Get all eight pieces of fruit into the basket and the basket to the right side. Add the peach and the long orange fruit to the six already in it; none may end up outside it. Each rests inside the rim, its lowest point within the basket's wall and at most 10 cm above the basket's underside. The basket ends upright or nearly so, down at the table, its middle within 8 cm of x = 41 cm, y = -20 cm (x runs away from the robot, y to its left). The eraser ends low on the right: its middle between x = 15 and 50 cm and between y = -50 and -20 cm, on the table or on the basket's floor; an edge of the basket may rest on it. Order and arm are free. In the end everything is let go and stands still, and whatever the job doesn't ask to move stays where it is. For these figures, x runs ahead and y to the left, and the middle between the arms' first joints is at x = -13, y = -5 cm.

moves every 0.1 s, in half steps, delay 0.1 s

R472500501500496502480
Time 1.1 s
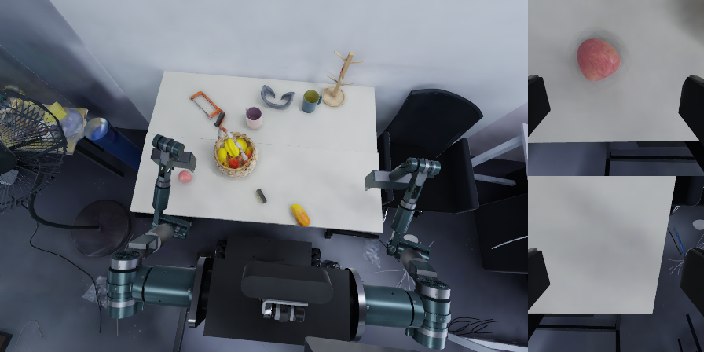C572 R627776321501600499600499491080e628758257 L417772346500600503599501486080e404757283

R443504498498492502480 L504502500
R411504500498488502493 L504502500
R389504500500486504500
R377504501501484506500
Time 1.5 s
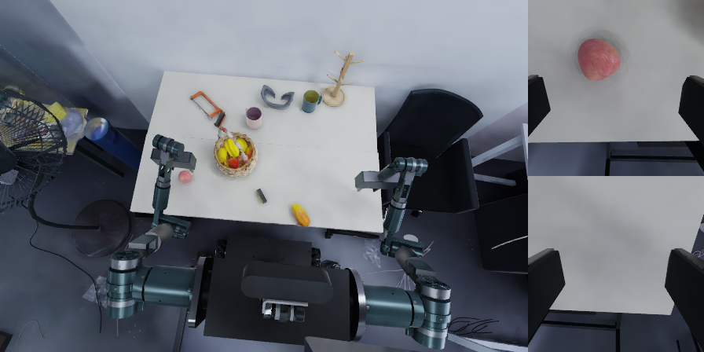C572 R613777321500600499600500497061e622759258 L417772346500600503599501486080e404757283

R373506500499482506500
R373506500498482504500
R377504499498482504500e449492514
R373504500499482506500e449490514
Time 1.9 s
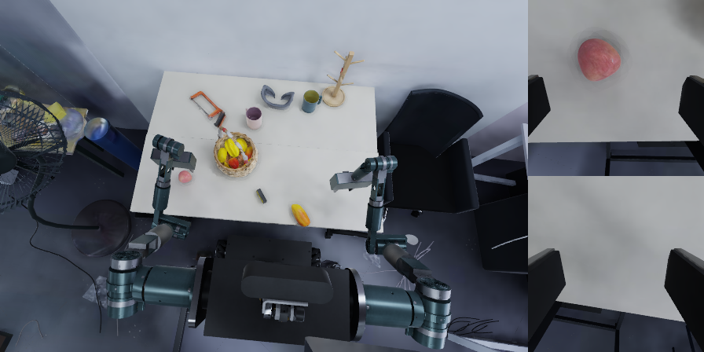C572 R586778321497600499600504509060e608759260 L417772346500600503599501486080e404757283

R377504501498484504500
R377504499498484504500
R373504498498482504500
R377504497498482504500
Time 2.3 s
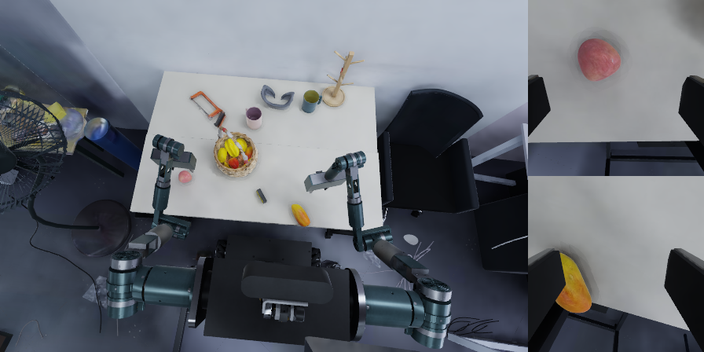C572 R560778322493600497597507521060e595756263 L417772346500600503599501486080e404757283

R375504499499482506500
R373504500499484506500e454470523
R377502497498484504500e461466528
R381510499498482502500
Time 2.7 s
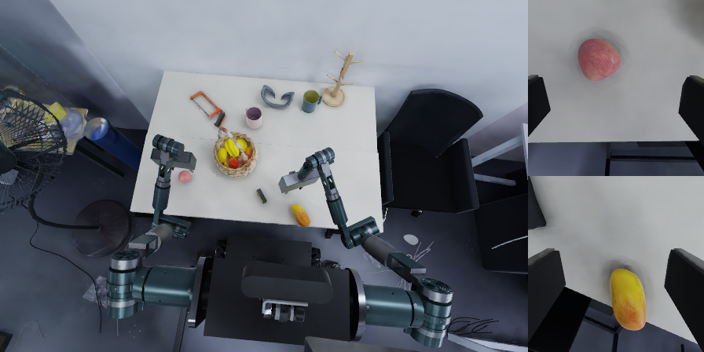C572 R533779323490599496594511533060e583750266 L417772346500600503599501486080e404757283

R381518499498484504500
R395534497498486504500
R415548497498490502500e484474520
R445554496e504482522
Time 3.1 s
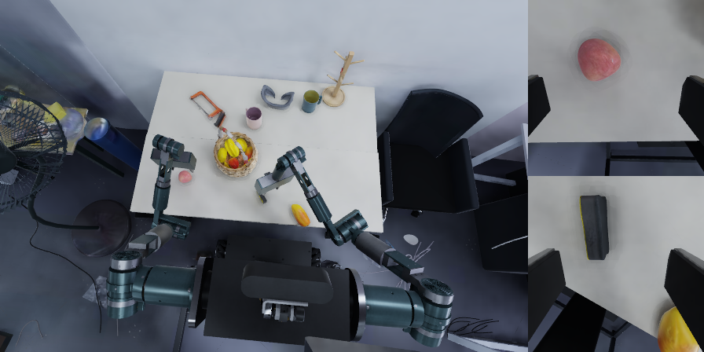C572 R508784323487599494589514543060e572743269 L417772346500600503599501486080e404757283

R472552501
R488532497
R497510494
R502504496
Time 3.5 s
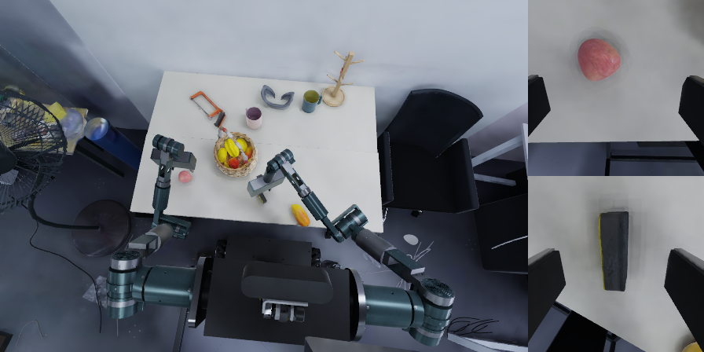C572 R503792323488599494589514544060e572741271 L417772346500600503599501486080e404757283

R502504498
R502502498
R502502498
hold
R495520492500498500500
R493538487502496500500
R495542488
R499538494e521500512
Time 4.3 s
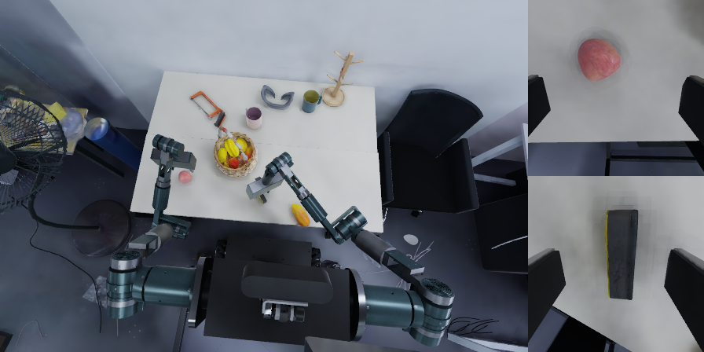C572 R501796322487599495588514546060e572742270 L417772346500600503599501486080e404757283

R502536498e524496518
R506536503
R502520500500500500460
R502504498498500500460
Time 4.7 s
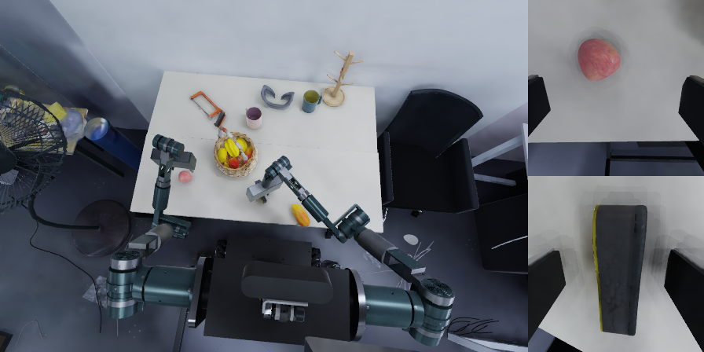C572 R501804321487599495588514546049e575743271 L417772346500600503599501486080e404757283

R500500500498500500473
R500500500500500500487
R500500500500498500495
hold
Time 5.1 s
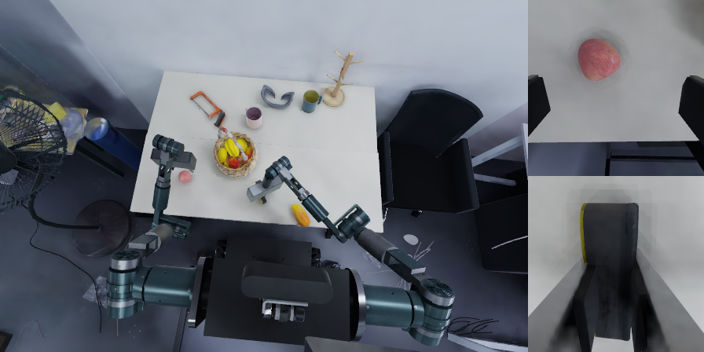C572 R501804321487599494588514546013e575743271 L417772346500600503599501486080e404757283

hold
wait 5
R500474500
R500446500
R508416501
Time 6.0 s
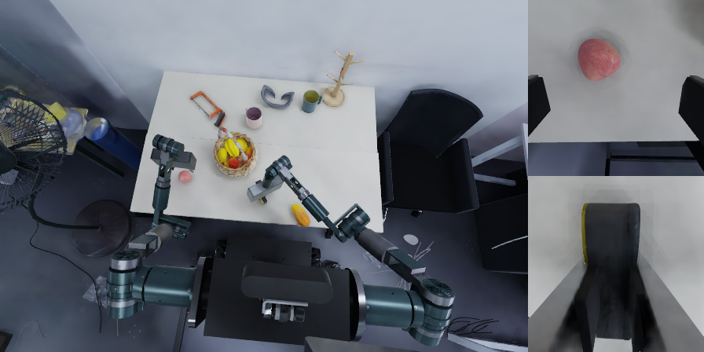C572 R502801320488599493588514546013e576742272 L417772346500600503599501486080e404757283

R520396500e524478534
R554414498504504498500e552492533
R593436500505506493500
R612474496503506494500
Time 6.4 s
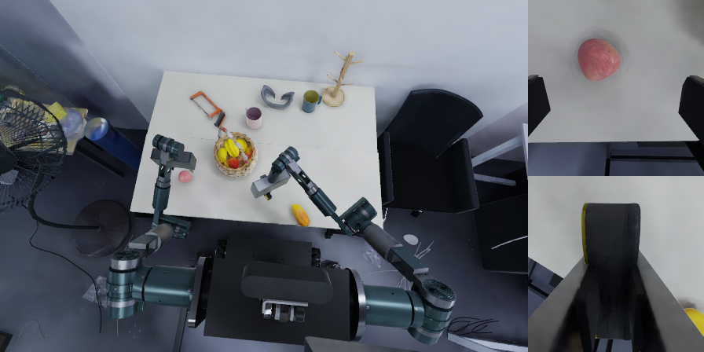C572 R510782320489599495588512545013e583740277 L417772346500600503599501486080e404757283

R618496493504508496500
R624504491502508496500
R624506491502506496500
R624506491503506494500
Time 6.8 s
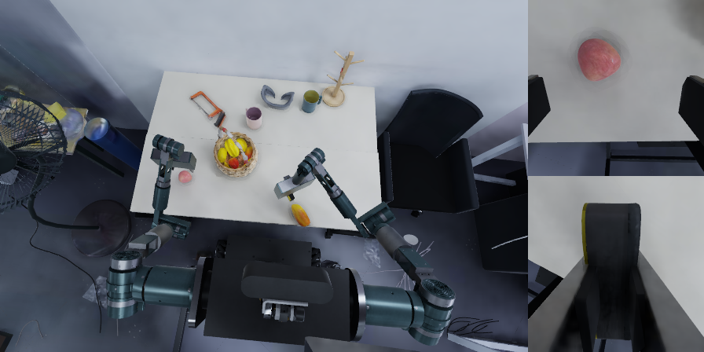C572 R535780318492600497591509541013e601746275 L417772346500600503599501486080e404757283

R624506491503508494500
R620506491501508494500
R624506491501506494500
R622508491502506496500
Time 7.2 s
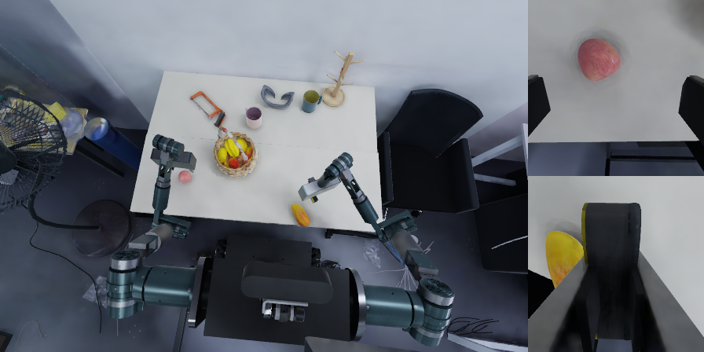C572 R560781316496600499593504537013e620750269 L417772346500600503599501486080e404757283

R624508491502508496500
R614530492501508494500
R606552491503506494500
R565574491
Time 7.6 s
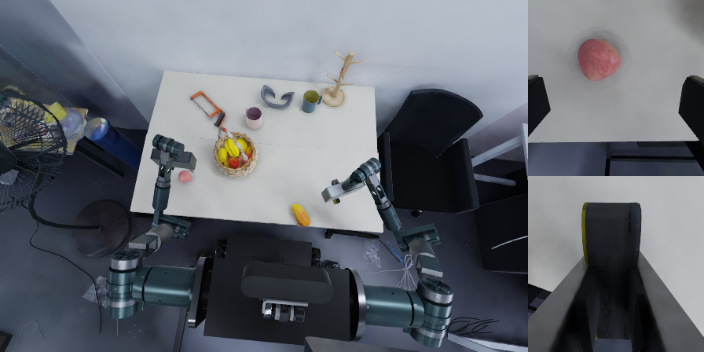C572 R585785314499600501595501533012e637751260 L417772346500600503599501486080e404757283

R525588493
R505570493
R502548496
R500534498
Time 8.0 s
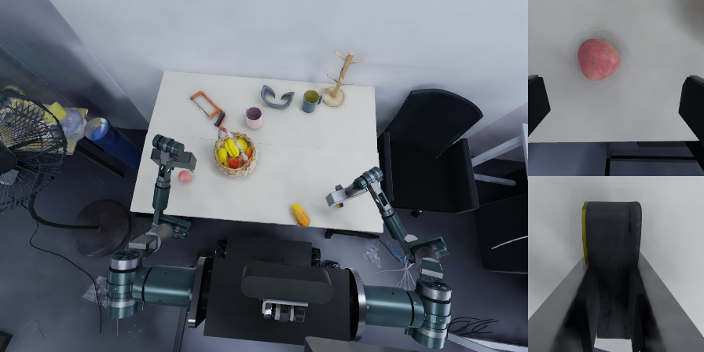C572 R591800314500600502595499531012e643753251 L417772346500600503599501486080e404757283

R500528496
R500516498
hold
hold
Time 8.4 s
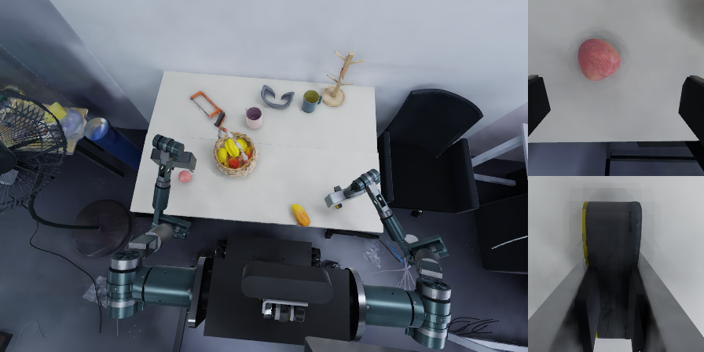C572 R591804314500600502595499532012e643754250 L417772346500600503599501486080e404757283

hold
R500500500500500500532 L492512497484510504500
R500500500500500500532 L484520498468518505500
R500500500498500500512 L476542501472514505500
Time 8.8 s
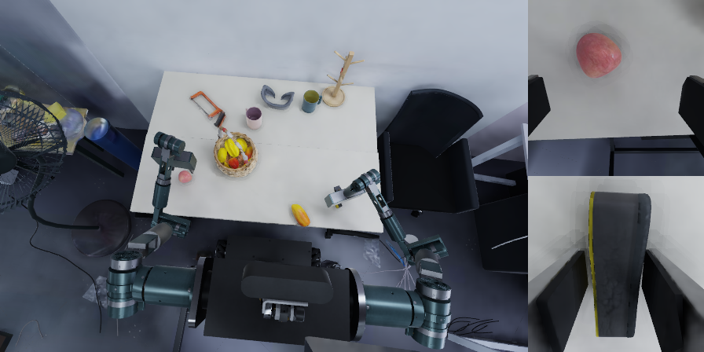C572 R591804314500600502595499532038e643754250 L416774346498600495598501481080e403756285

L474562503482510504500
R500474500 L480568498490506503500
R500452500 L488560497
R505426506 L494536497
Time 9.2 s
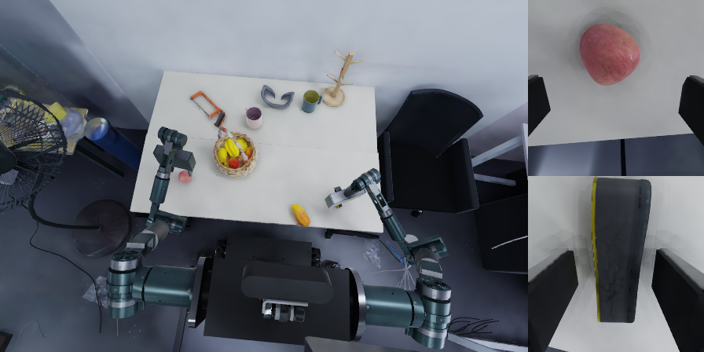C572 R591802313500600500595500532045e644754251 L412786346496599484597500475080e400755286

R511408505 L498510498
R527416509508516501535
R544430513514532500535
R558448514516542502514e542484483
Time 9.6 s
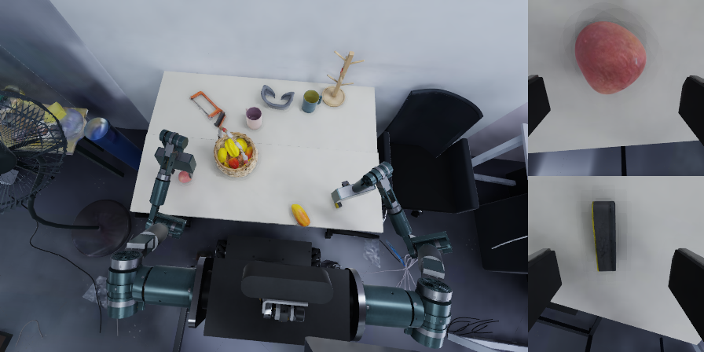C572 R595784314500600504597499524072e646750255 L412789346495599483597500475080e399756284

R564460513519548504500e547486473
R561472509514540500500
R547480507510530501500
R525490503506516501500
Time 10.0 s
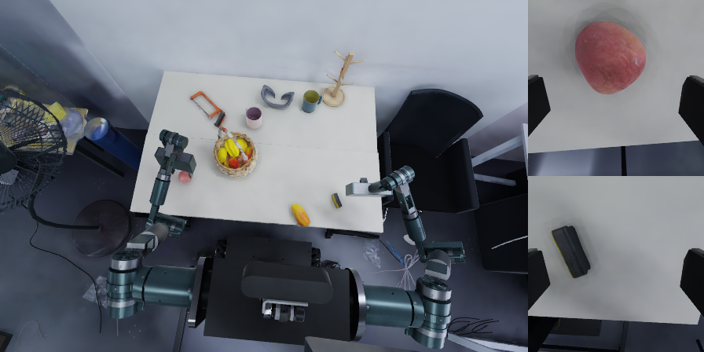C572 R607776317501599516600500493080e653748251 L412789346495599483597500475080e399756284

R506498501
hold
hold
hold
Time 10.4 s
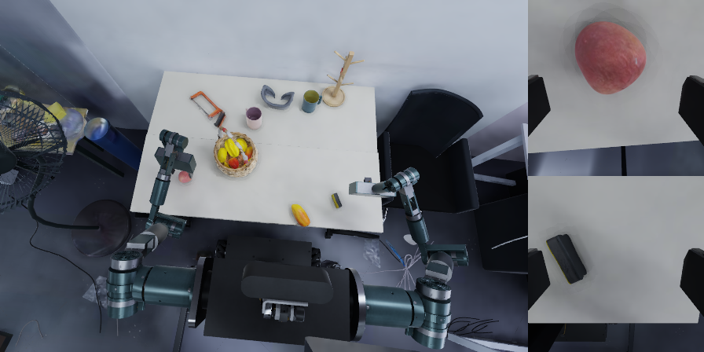C572 R609775317502598518599500489080e655748249 L412789346495599483597500475080e399756284

L494518503
L491538507502498500500
L492544503
L498544498
L500542498
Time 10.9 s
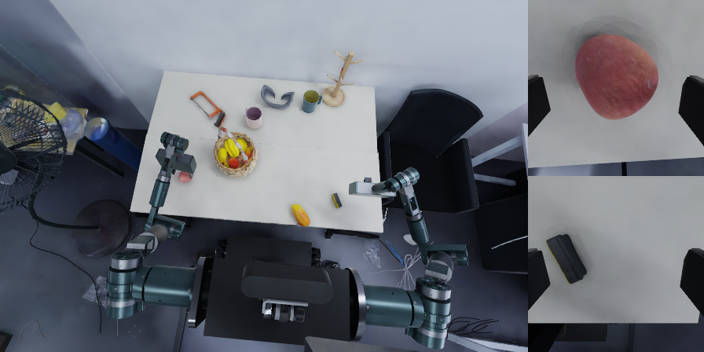C572 R609775317502598518599500489080e655748249 L411796347496599485597501475080e398757282

L500540498
L500524498498500500470
L500506498498500500470
L500500500500500500489
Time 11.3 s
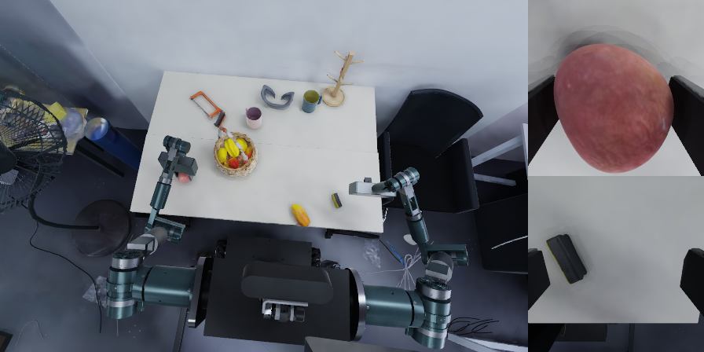C572 R609775317502598518599500489080e655748249 L410802347496599484597500476061e397758280

L500500500500500500491
L500500500500500500491
L500500500500500500491
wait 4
L500472500506508497505
L500444500510516495500
L502416504515524492500
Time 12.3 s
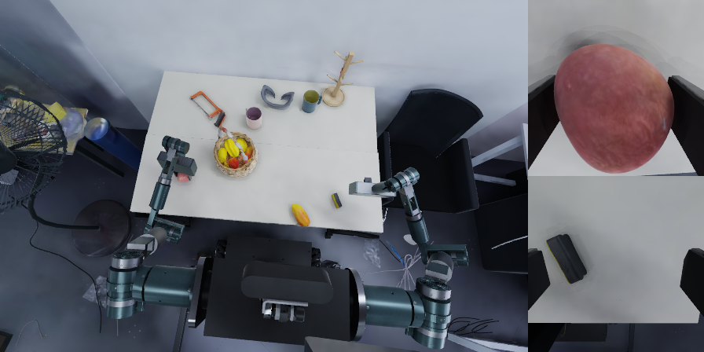C572 R609775317502598518599500489080e655748249 L410799347496599486596500472060e397758280

L507394505519532492500
L530392515525540489500
L553402524529544487500
L578434534527542489500
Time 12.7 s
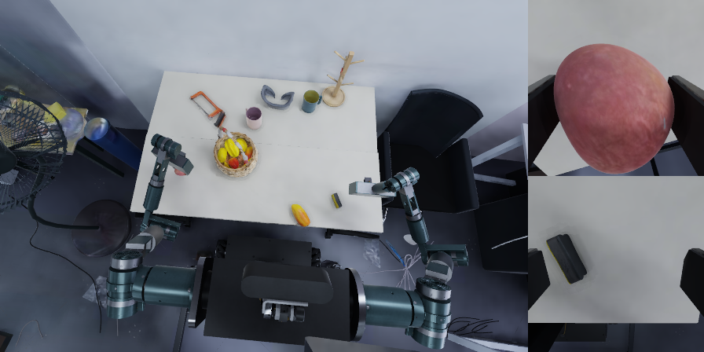C572 R609775317502598518599500489080e655748249 L415778349502600502585500447060e394756282

L599462542527542489500
L611486542523540489500
L613500542521534490500e537502510
L609506539519532492500e539504508
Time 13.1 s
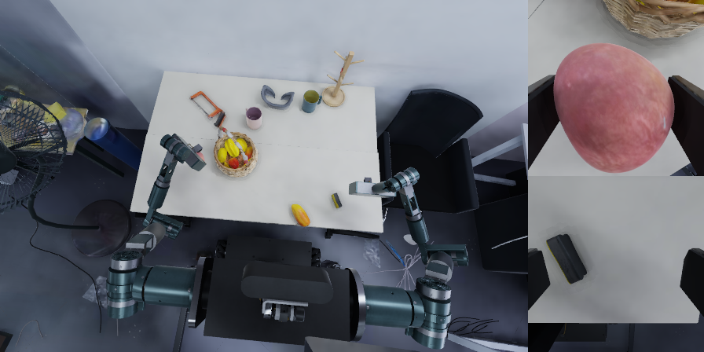C572 R609775317502598518599500489080e655748249 L436770358514597520565506424060e397755286

L603506537517530492500
L580504530513524493500
L556502520510518495500
L529502509504508498500
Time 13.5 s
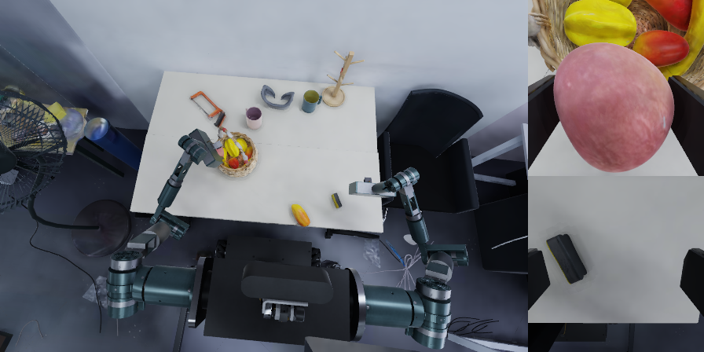C572 R609775317502598518599500489080e655748249 L455771365524593527549513414060e403755287

L508500501
hold
hold
L507526507500500502500
L511552513
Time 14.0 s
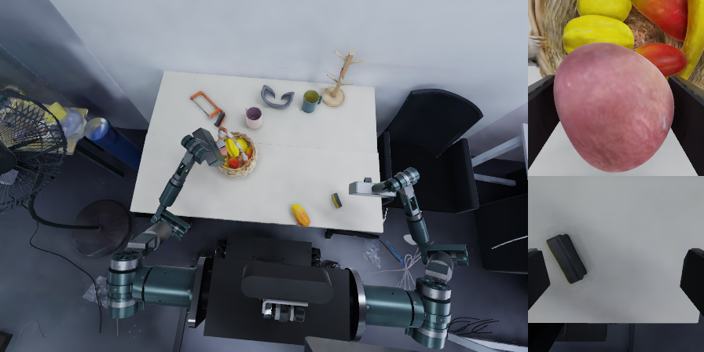C572 R609775317502598518599500489080e655748249 L458772366525593528547514413060e404755288

L513556513
L515558512
L513546511
L509538507
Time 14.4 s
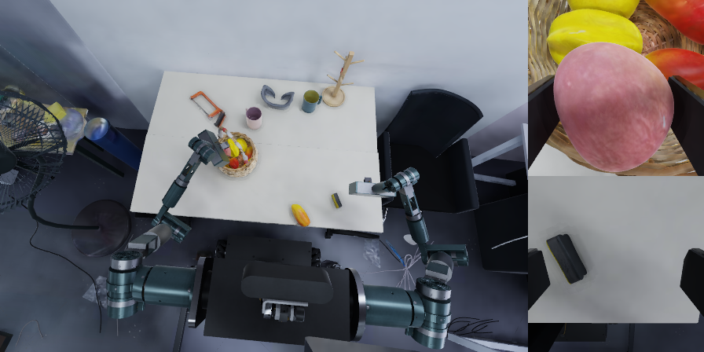C572 R609775317502598518599500489080e655748249 L461783370524593528547514413060e405756286

L504520504500500500514
L500504500500500500510
hold
hold
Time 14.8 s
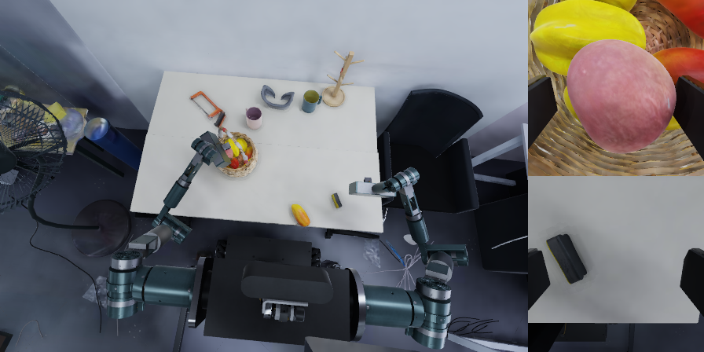C572 R609775317502598518599500489080e655748249 L462787370524593528547514413071e405757285

hold
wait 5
L493476493
L486450485
L486432483
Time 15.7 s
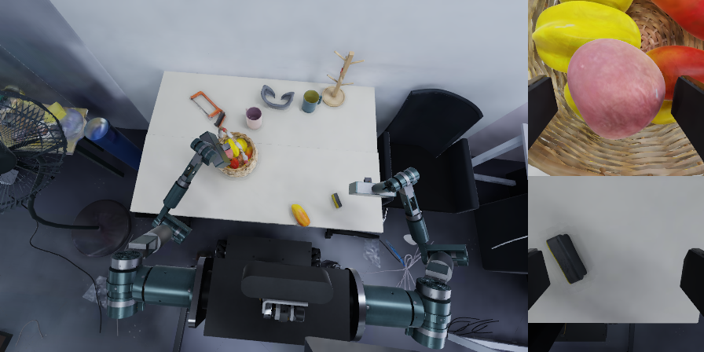C572 R609775317502598518599500489080e655748249 L461784369524593527547514413071e405757285

L482424482
L485418488500518498495
L489410493498536496495
L488402503495548494493
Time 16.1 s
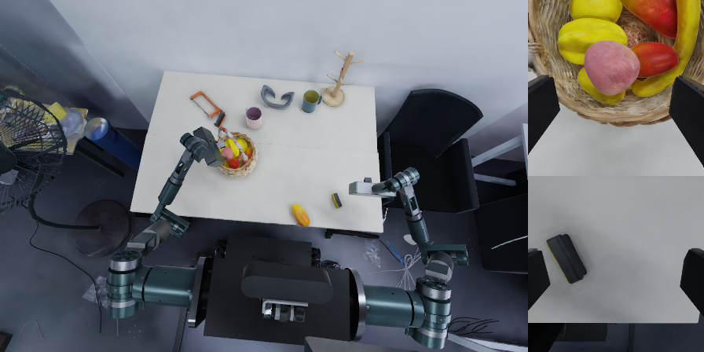C572 R609775317502598518599500489080e655748249 L458768365528593523538512408068e403752291

L491398507493556493494
L491392509495556492500
L493388511495556492500
L502402514493556493500
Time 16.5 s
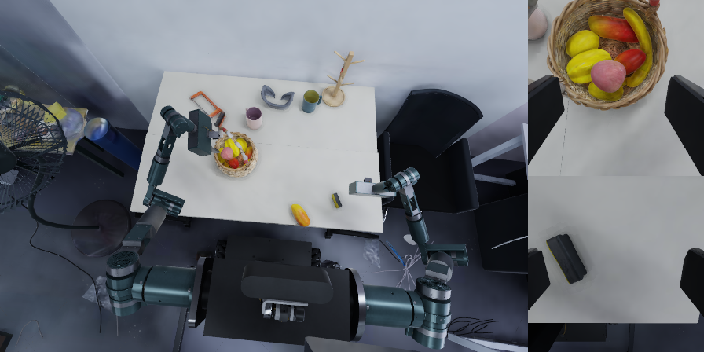C572 R609775317502598518599500489080e655748249 L457746364538592504496506400062e401737306

L510410515493558493500
L524438516493558493500
L534458518493560493500
L553488522493558493500
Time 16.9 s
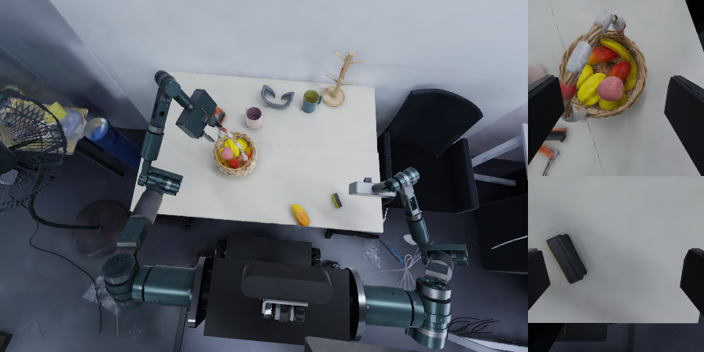C572 R609775317502598518599500489080e655748249 L459731368540589481453502412062e405716318

L569514529493556493500
L550530519496536496500
L529532509498518500500
L512522503498508500500
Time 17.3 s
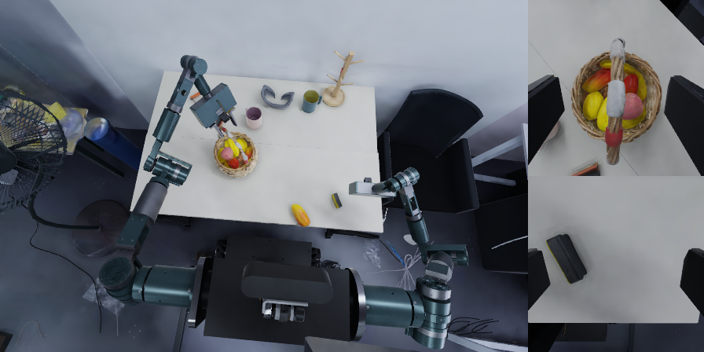C572 R609775317502598518599500489080e655748249 L471735372534587464426501432062e415701324

L504504500
hold
hold
hold
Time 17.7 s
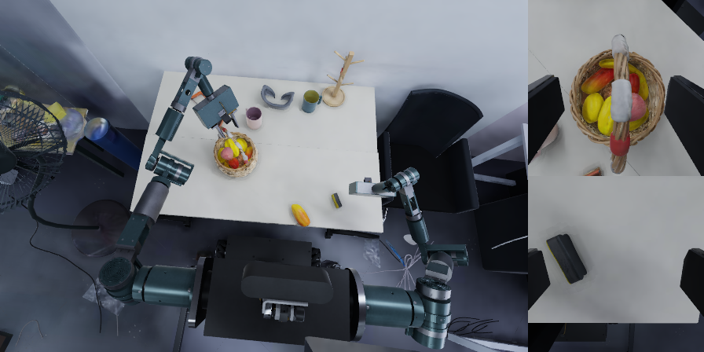C572 R609775317502598518599500489080e655748249 L472737372533587463425501434062e417700324

hold
L499514494500500500483
L499528488500502500483
L497534492500502500494
L498536496
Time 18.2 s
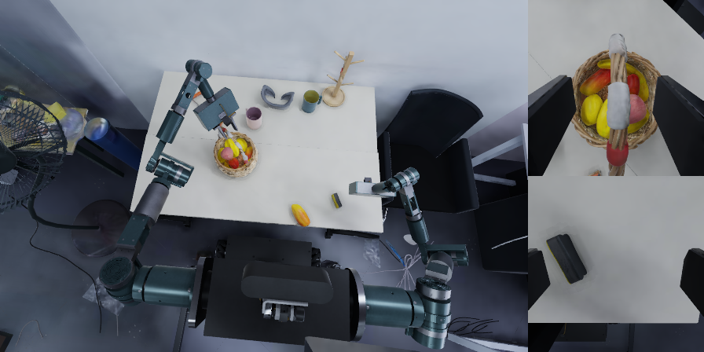C572 R609775317502598518599500489080e655748249 L472740371533587463425501434047e416703324

L500534498
L500532500
L500518500498500500461
L500506500498500500461
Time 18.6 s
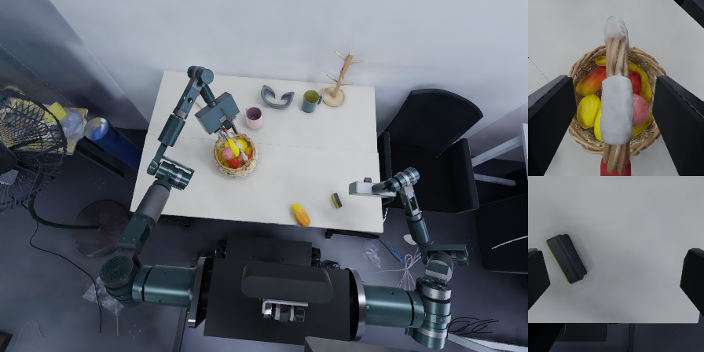C572 R609775317502598518599500489080e655748249 L471746371533587463425501434036e416706323

L500500500500500500484
L500500500502500500495
L500500500500500500495
L500500500500500500495
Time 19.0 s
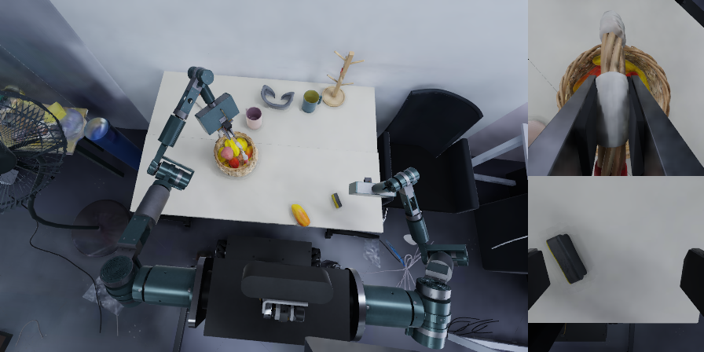C572 R609775317502598518599500489080e655748249 L471747371533587463425501434014e416707323

hold
hold
hold
hold
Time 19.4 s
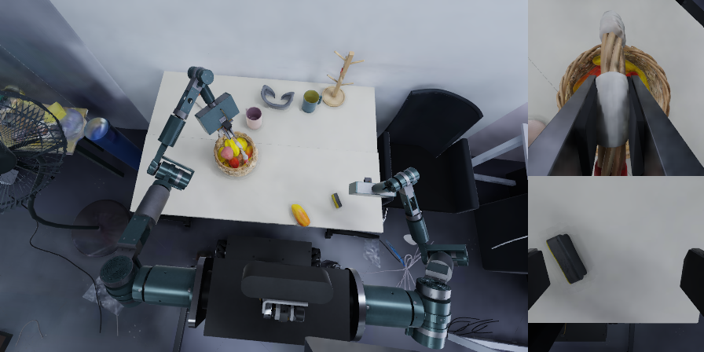C572 R609775317502598518599500489080e655748249 L471747371533587463425501434014e416706323

L506474499
L512448497
L544446493500486500490
L573454490500472500490
L593476484500468498490
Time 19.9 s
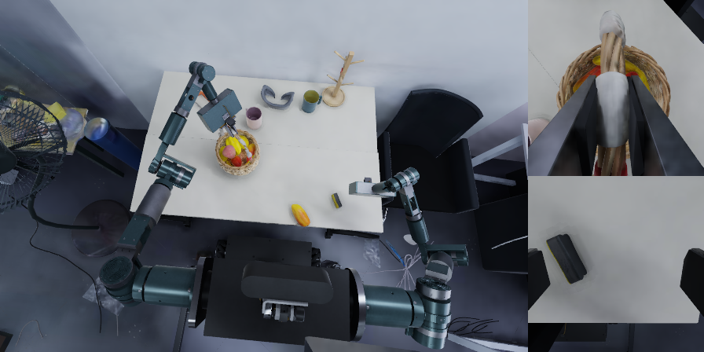C572 R609775317502598518599500489080e655748249 L477738370535587465430499428014e419705323

L607494482500466498490
L609502480500464500490
L610500478500464500490
L608502478500466500490
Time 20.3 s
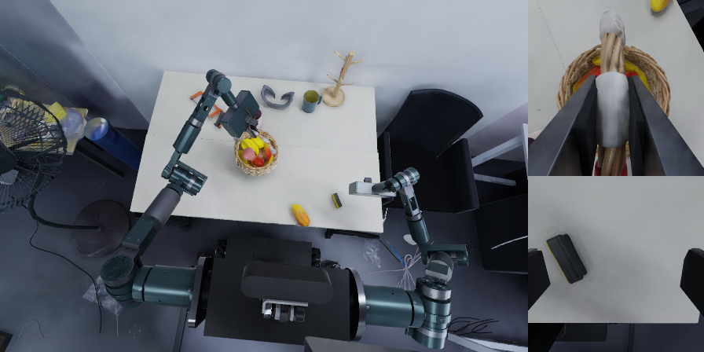C572 R609775317502598518599500489080e655748249 L500736367544587477453500412014e428711320

L610500478500466500490e533512488
L608502478500466500490e527504493
L607502480500464500490
L606500478500466500490
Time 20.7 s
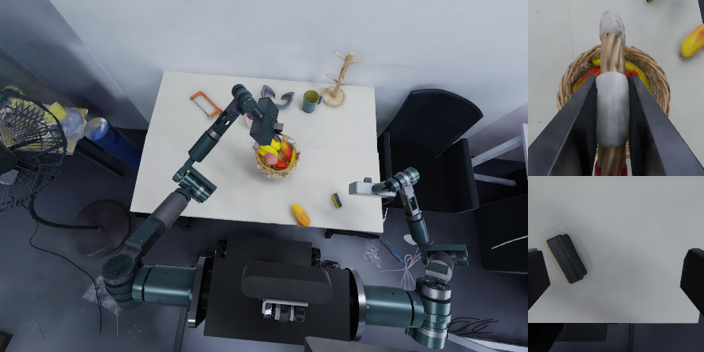C572 R609775317502598518599500489080e655748249 L523736363549587490479500402014e437714317

L607500480500466500490e541486492
L607500480500466500490e538474496
L605500481502466500490
L596510480500466500490
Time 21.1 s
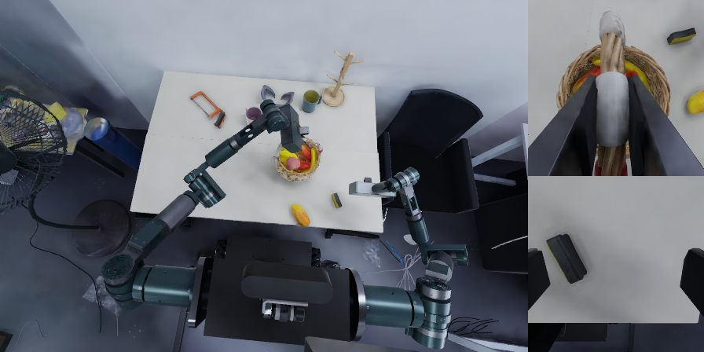C572 R609775317502598518599500489080e655748249 L547737359550586503507500400014e446711315

L581522483500468500490e519448510
L545534491502484502490
L518542496
L510524499
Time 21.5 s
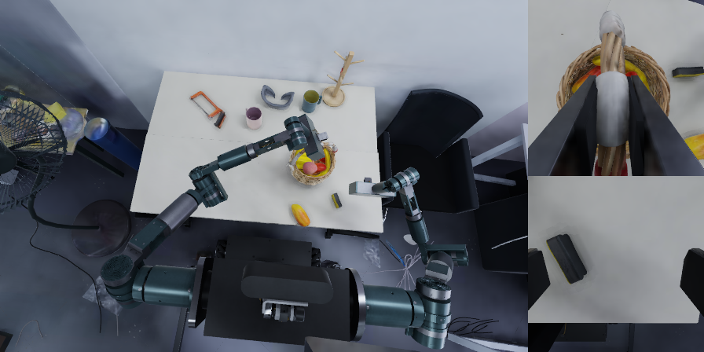C572 R609775317502598518599500489080e655748249 L562741357549586513524501403014e451705315

L502506500
hold
hold
hold
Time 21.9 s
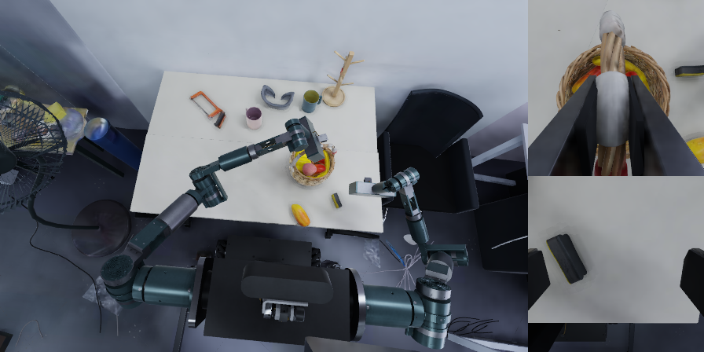C572 R609775317502598518599500489080e655748249 L562744356549587512524500403013e452705314

L500508500
L500516500
L500518500
L500518500
L500512500500500500533
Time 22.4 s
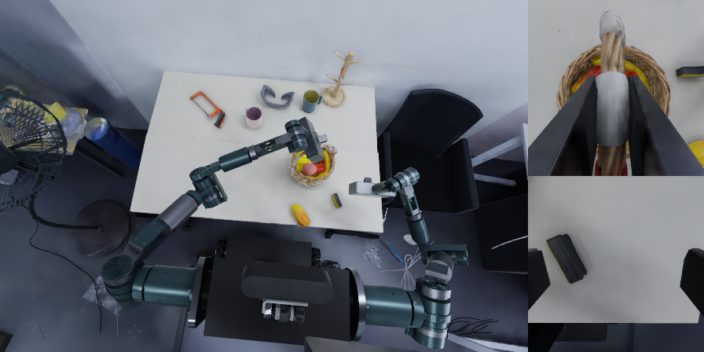C572 R609775317502598518599500489080e655748249 L562746356549586512524500403013e451706314

L500504500500500500533
L500500500500500500517
hold
hold
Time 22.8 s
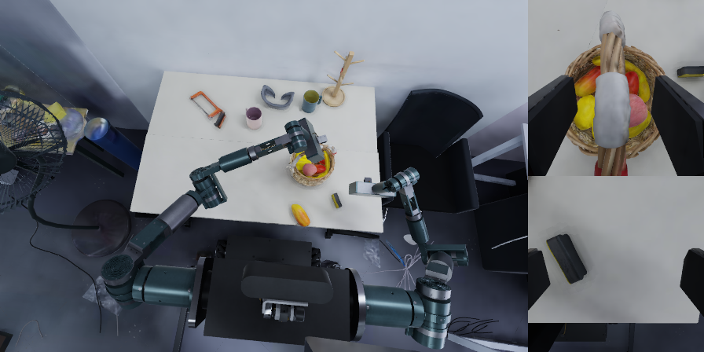C572 R609775317502598518599500489080e657746250 L562747357549586512524500403046e451707314

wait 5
R475502493502492500500 L494472499
R450504487506484501500 L488446499
R433504477508474499500 L464436504500494500535
R419504473510468497500 L438434505500490502535
R406502472510466499500 L406464504498484502513
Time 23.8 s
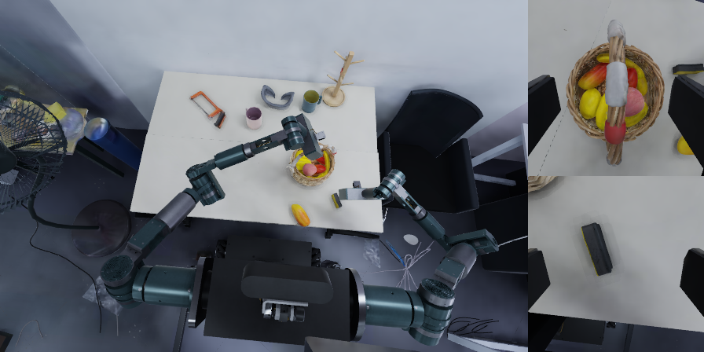C572 R595776314497597523600502503079e668728257 L556737356548587513527500404074e447705316

R398502471512464501500 L386494504498478502500
R392504469512462501500e464442578 L378510503498476502500e418564503
R396504471512464499500 L380514503498476502500e423564494
R392514471512464501500 L381514501498476502500
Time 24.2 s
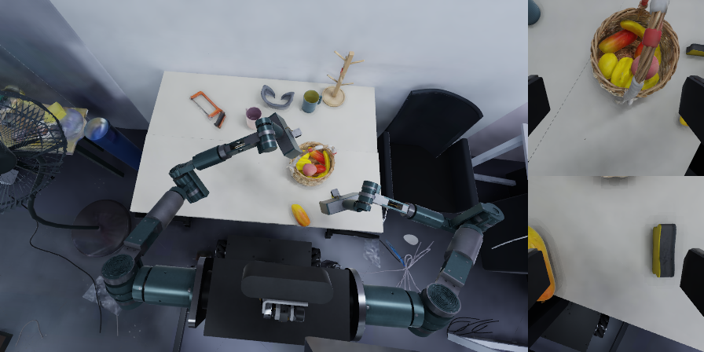C572 R573777308490595529596501529079e665714272 L533734357544588520542500409081e431713319

R392522469510462503500 L377514501498476504500
R413536473506474503500 L379514501498478504500
R431548479504486502500 L380514503498478502500e429546479
R452550483502492500500e459522514 L377516501498476502500e431548473
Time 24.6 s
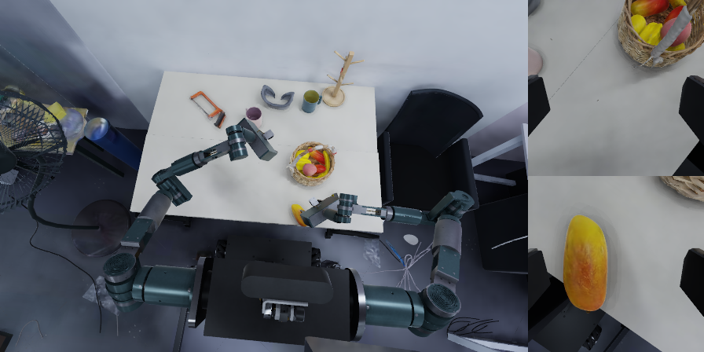C572 R553783303481592533587500550079e652719280 L507737357537589526557500418081e414722317

R468546485e471514511 L379516499496476502500
R487526491 L388514502496478502500
R498506496 L392512502498478502500
L413510499500484502500
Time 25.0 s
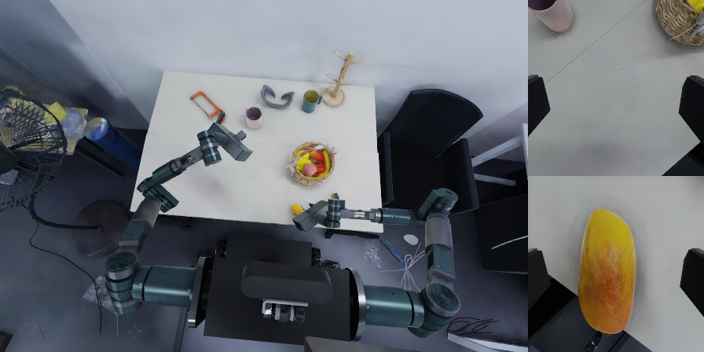C572 R547790301481592533586499552079e647722282 L481739357531590531570500429081e399729312

L438508501500488502500
Re499484510 L468504499498494500500
Re497484510 L492500501
hold
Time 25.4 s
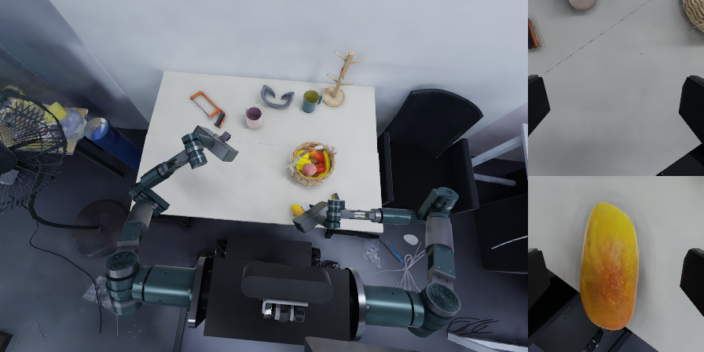C572 R547791300481592533586500552079e647721282 L470741357527591532576500434081e391731309

Le508506497
Le508506497
hold
hold
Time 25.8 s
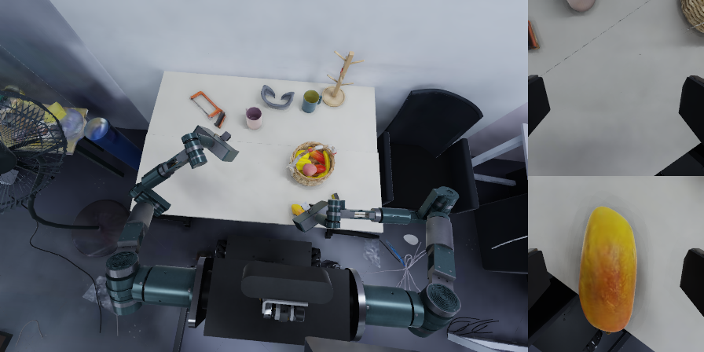C572 R547790300481592533586499552079e647721283 L470741357528591532575500434081e392731309

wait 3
R495518492500496500500
R491534487498492502500
R495540488498494500500
R502540496
R502540498
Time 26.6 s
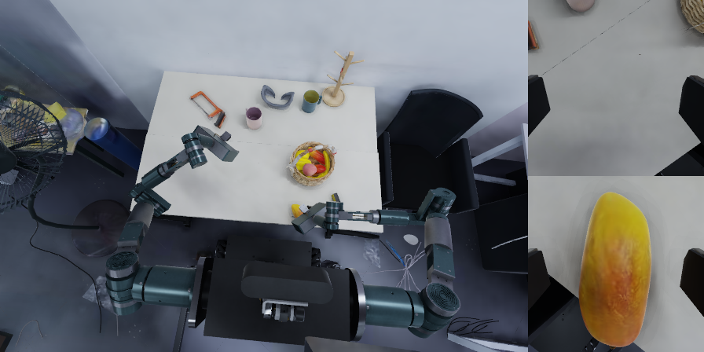C572 R546797299479592532584500555079e647723281 L470741357528591532575500434081e392731309

R500538498
R500522498500500500463e498500500
R500506498500500500463e500494504
R502500502500500500484
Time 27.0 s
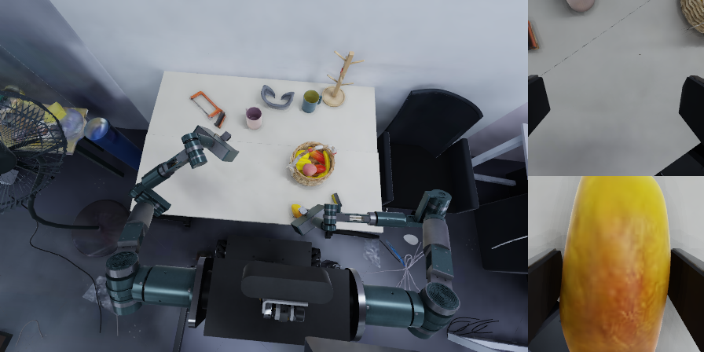C572 R546803298479593532584500555055e646725280 L470741357528591532575500434081e392731309

R500500500500500500492
R500500500500500500492
R500500500500500500492
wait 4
R500474500502504500505
R500448500504508500500
R498416504508510499500
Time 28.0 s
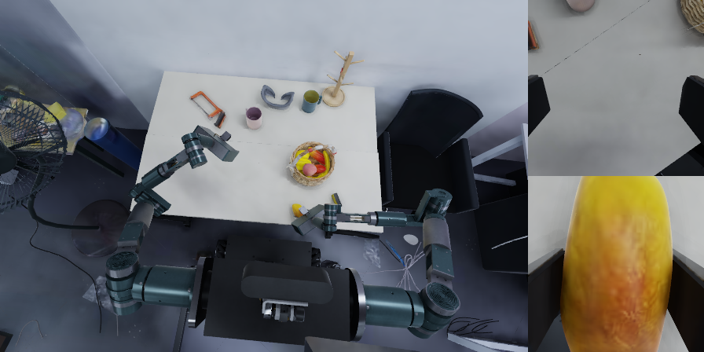C572 R547800298481592533585499553051e646724282 L470740357528591532575500434081e392731309

R498396504510514499500
R502388518512518501500
R509390531512520501500
R520412558514520500500
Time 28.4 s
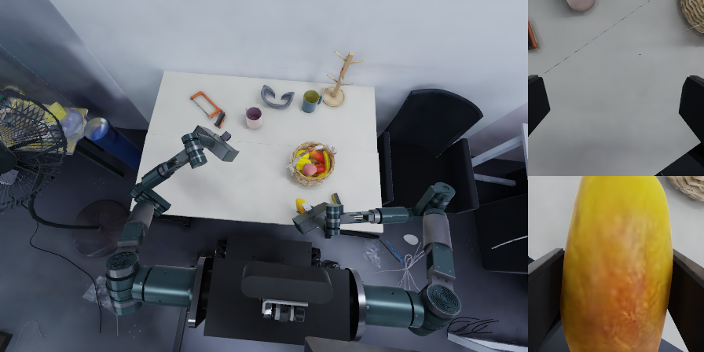C572 R548778300486590541591496542051e643717287 L470740357528591532575500434081e392731309

R534428589516520498500e512430519
R543464600512522499500e526454501
R546486610512520499500
R550500607510518499500
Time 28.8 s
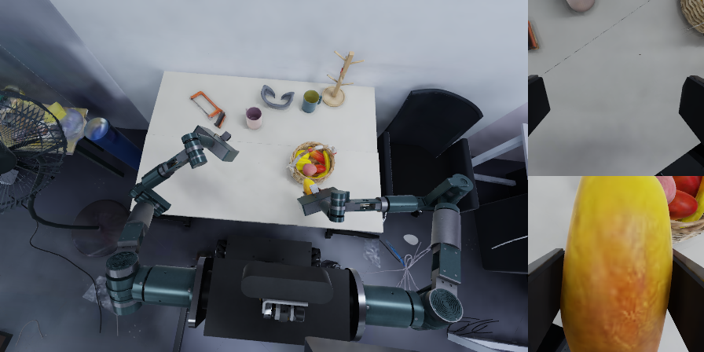C572 R555766319493585552596492527051e644704291 L470740357528591532575500434081e392731309

R550504607510518499500
R547506600510516499500
R545506596510516499500
R536504575506514499500
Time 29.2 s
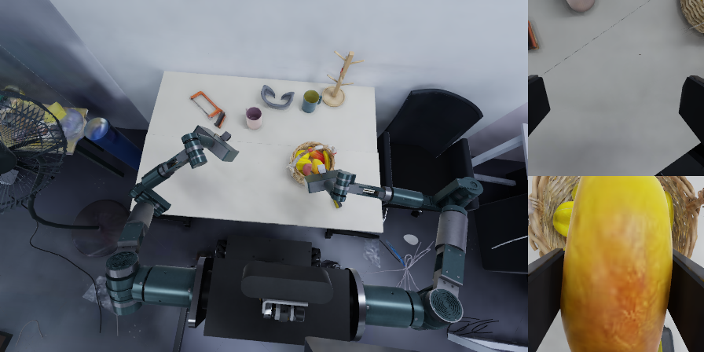C572 R564767341500581558598490514051e649702289 L470740357528591532575500434081e392731309

R526502554504510500500
R513502527
R503502508e500510498
Re500510498
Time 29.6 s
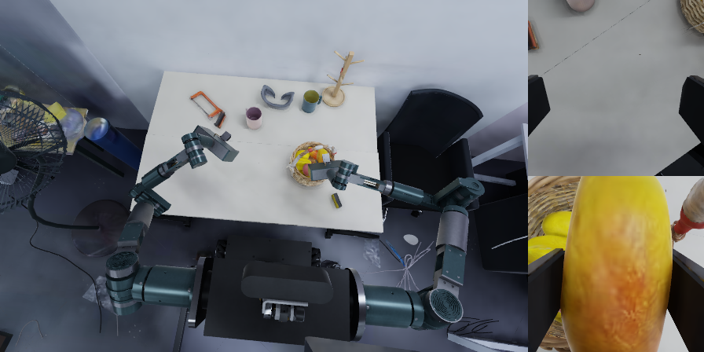C572 R569767351504579561599489508051e649702289 L470741357528591532575500434081e392731309

hold
hold
hold
R502522516
R503544532
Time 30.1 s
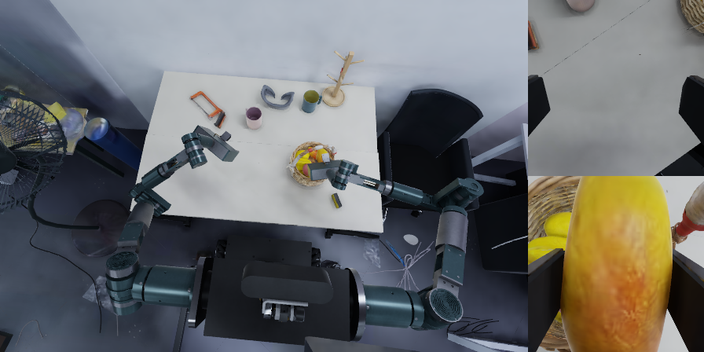C572 R569768352504579561599489508051e649704289 L470741357528591532575500434081e392731309

R504552536
R503550532
R503540526
R502532522
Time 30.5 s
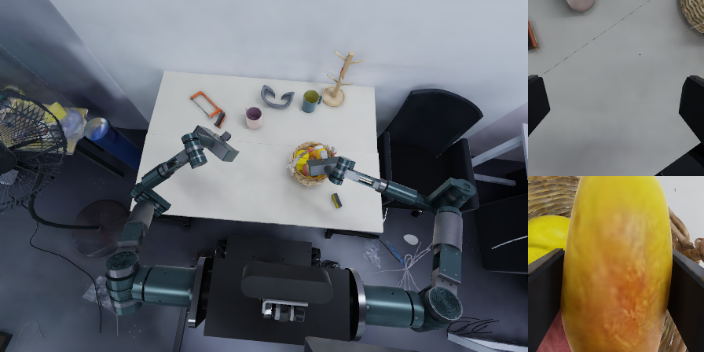C572 R570778359504579561599489508051e648708288 L470741357528591532575500434081e392731309

R499518510500498498514
R498506500500500498509e498512496
Re500512496
hold
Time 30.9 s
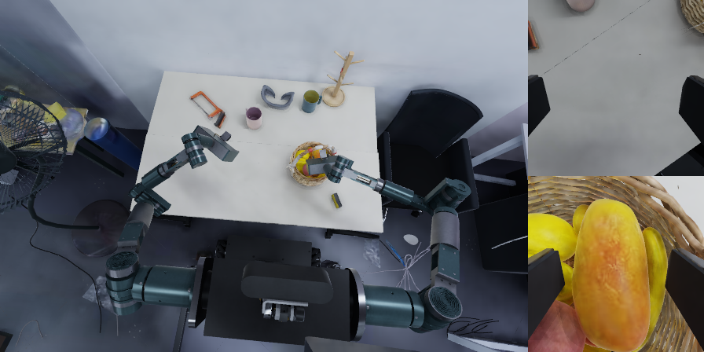C572 R570781361505579561599488507061e646710288 L470741357528591532575500434081e392731309

hold
hold
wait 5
R500476482
R498450464
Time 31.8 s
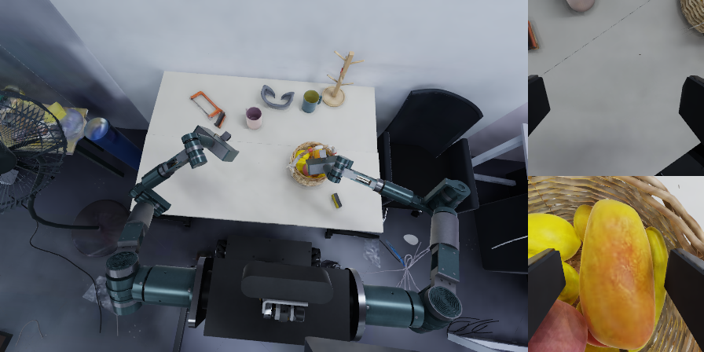C572 R570781360505580560599488508060e647710288 L470741357528591532575500434081e392731309

R499436454
R502432447
R526448427486492503520
R549464412475484507520e583470451
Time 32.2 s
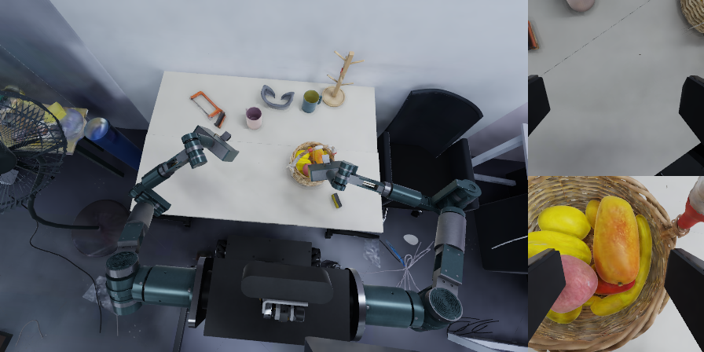C572 R570769348503581558599489510067e652705286 L470741357528591532575500434081e392731309

R569472410473484507505e595470433
R575482409471486507500
R559486427476488505500
R547488451484492504500
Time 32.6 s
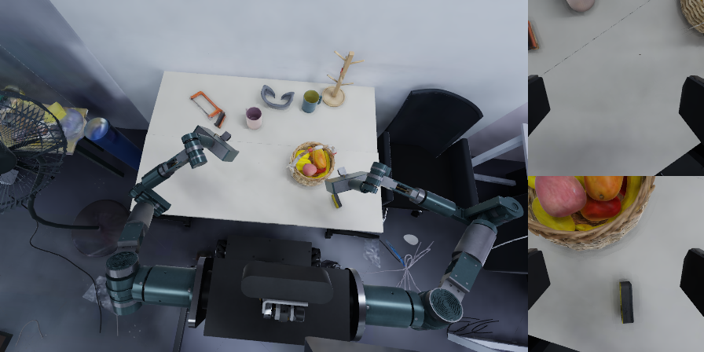C572 R583764328493592539597497524079e669699275 L470741357528591532575500434081e392731309

R525494475492496503500
R510498497
hold
hold
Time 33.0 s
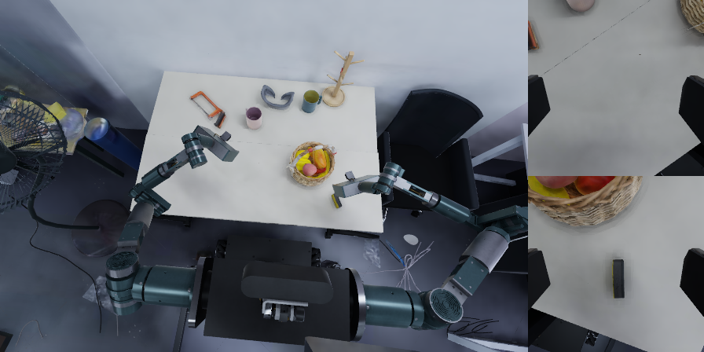C572 R587763323490594534596500526079e674696269 L470741357528591532575500434081e392731309

hold
hold
hold
hold
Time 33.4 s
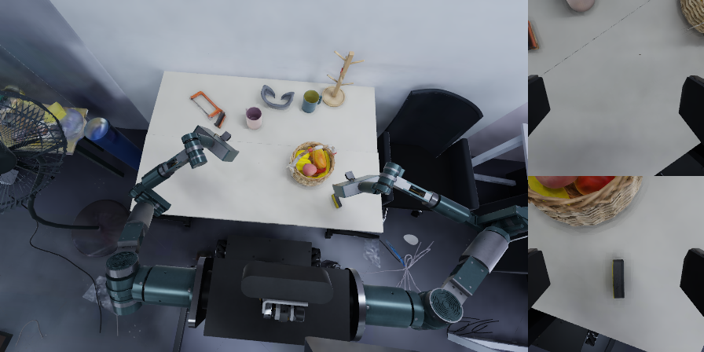C572 R587763323490594534596500526079e674696269 L470741357528591532575500434081e392731309

hold
hold
hold
hold
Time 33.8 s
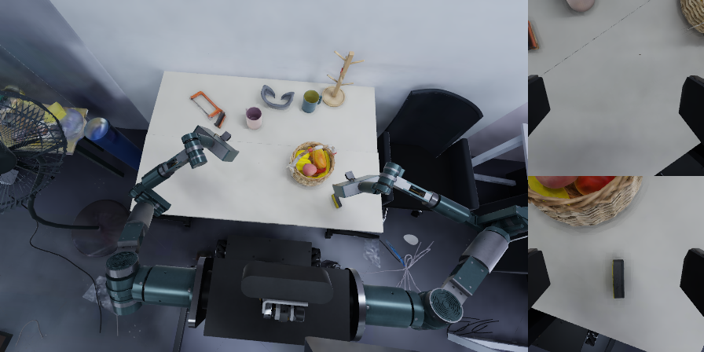C572 R587763323490594534596500526079e674696269 L470741357528591532575500434081e392731309

hold
hold
hold
hold
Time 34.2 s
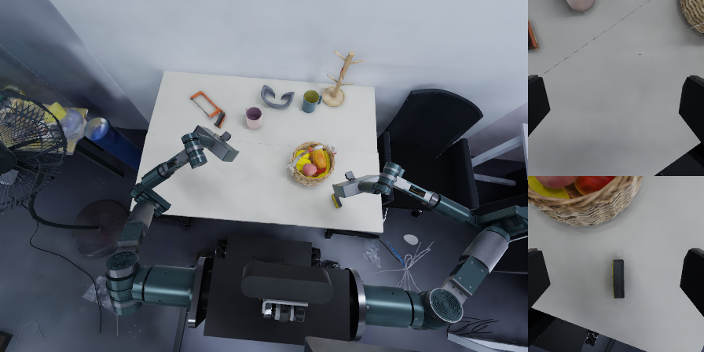C572 R587763323490594534596500526079e674696269 L470741357528591532575500434081e392731309

done
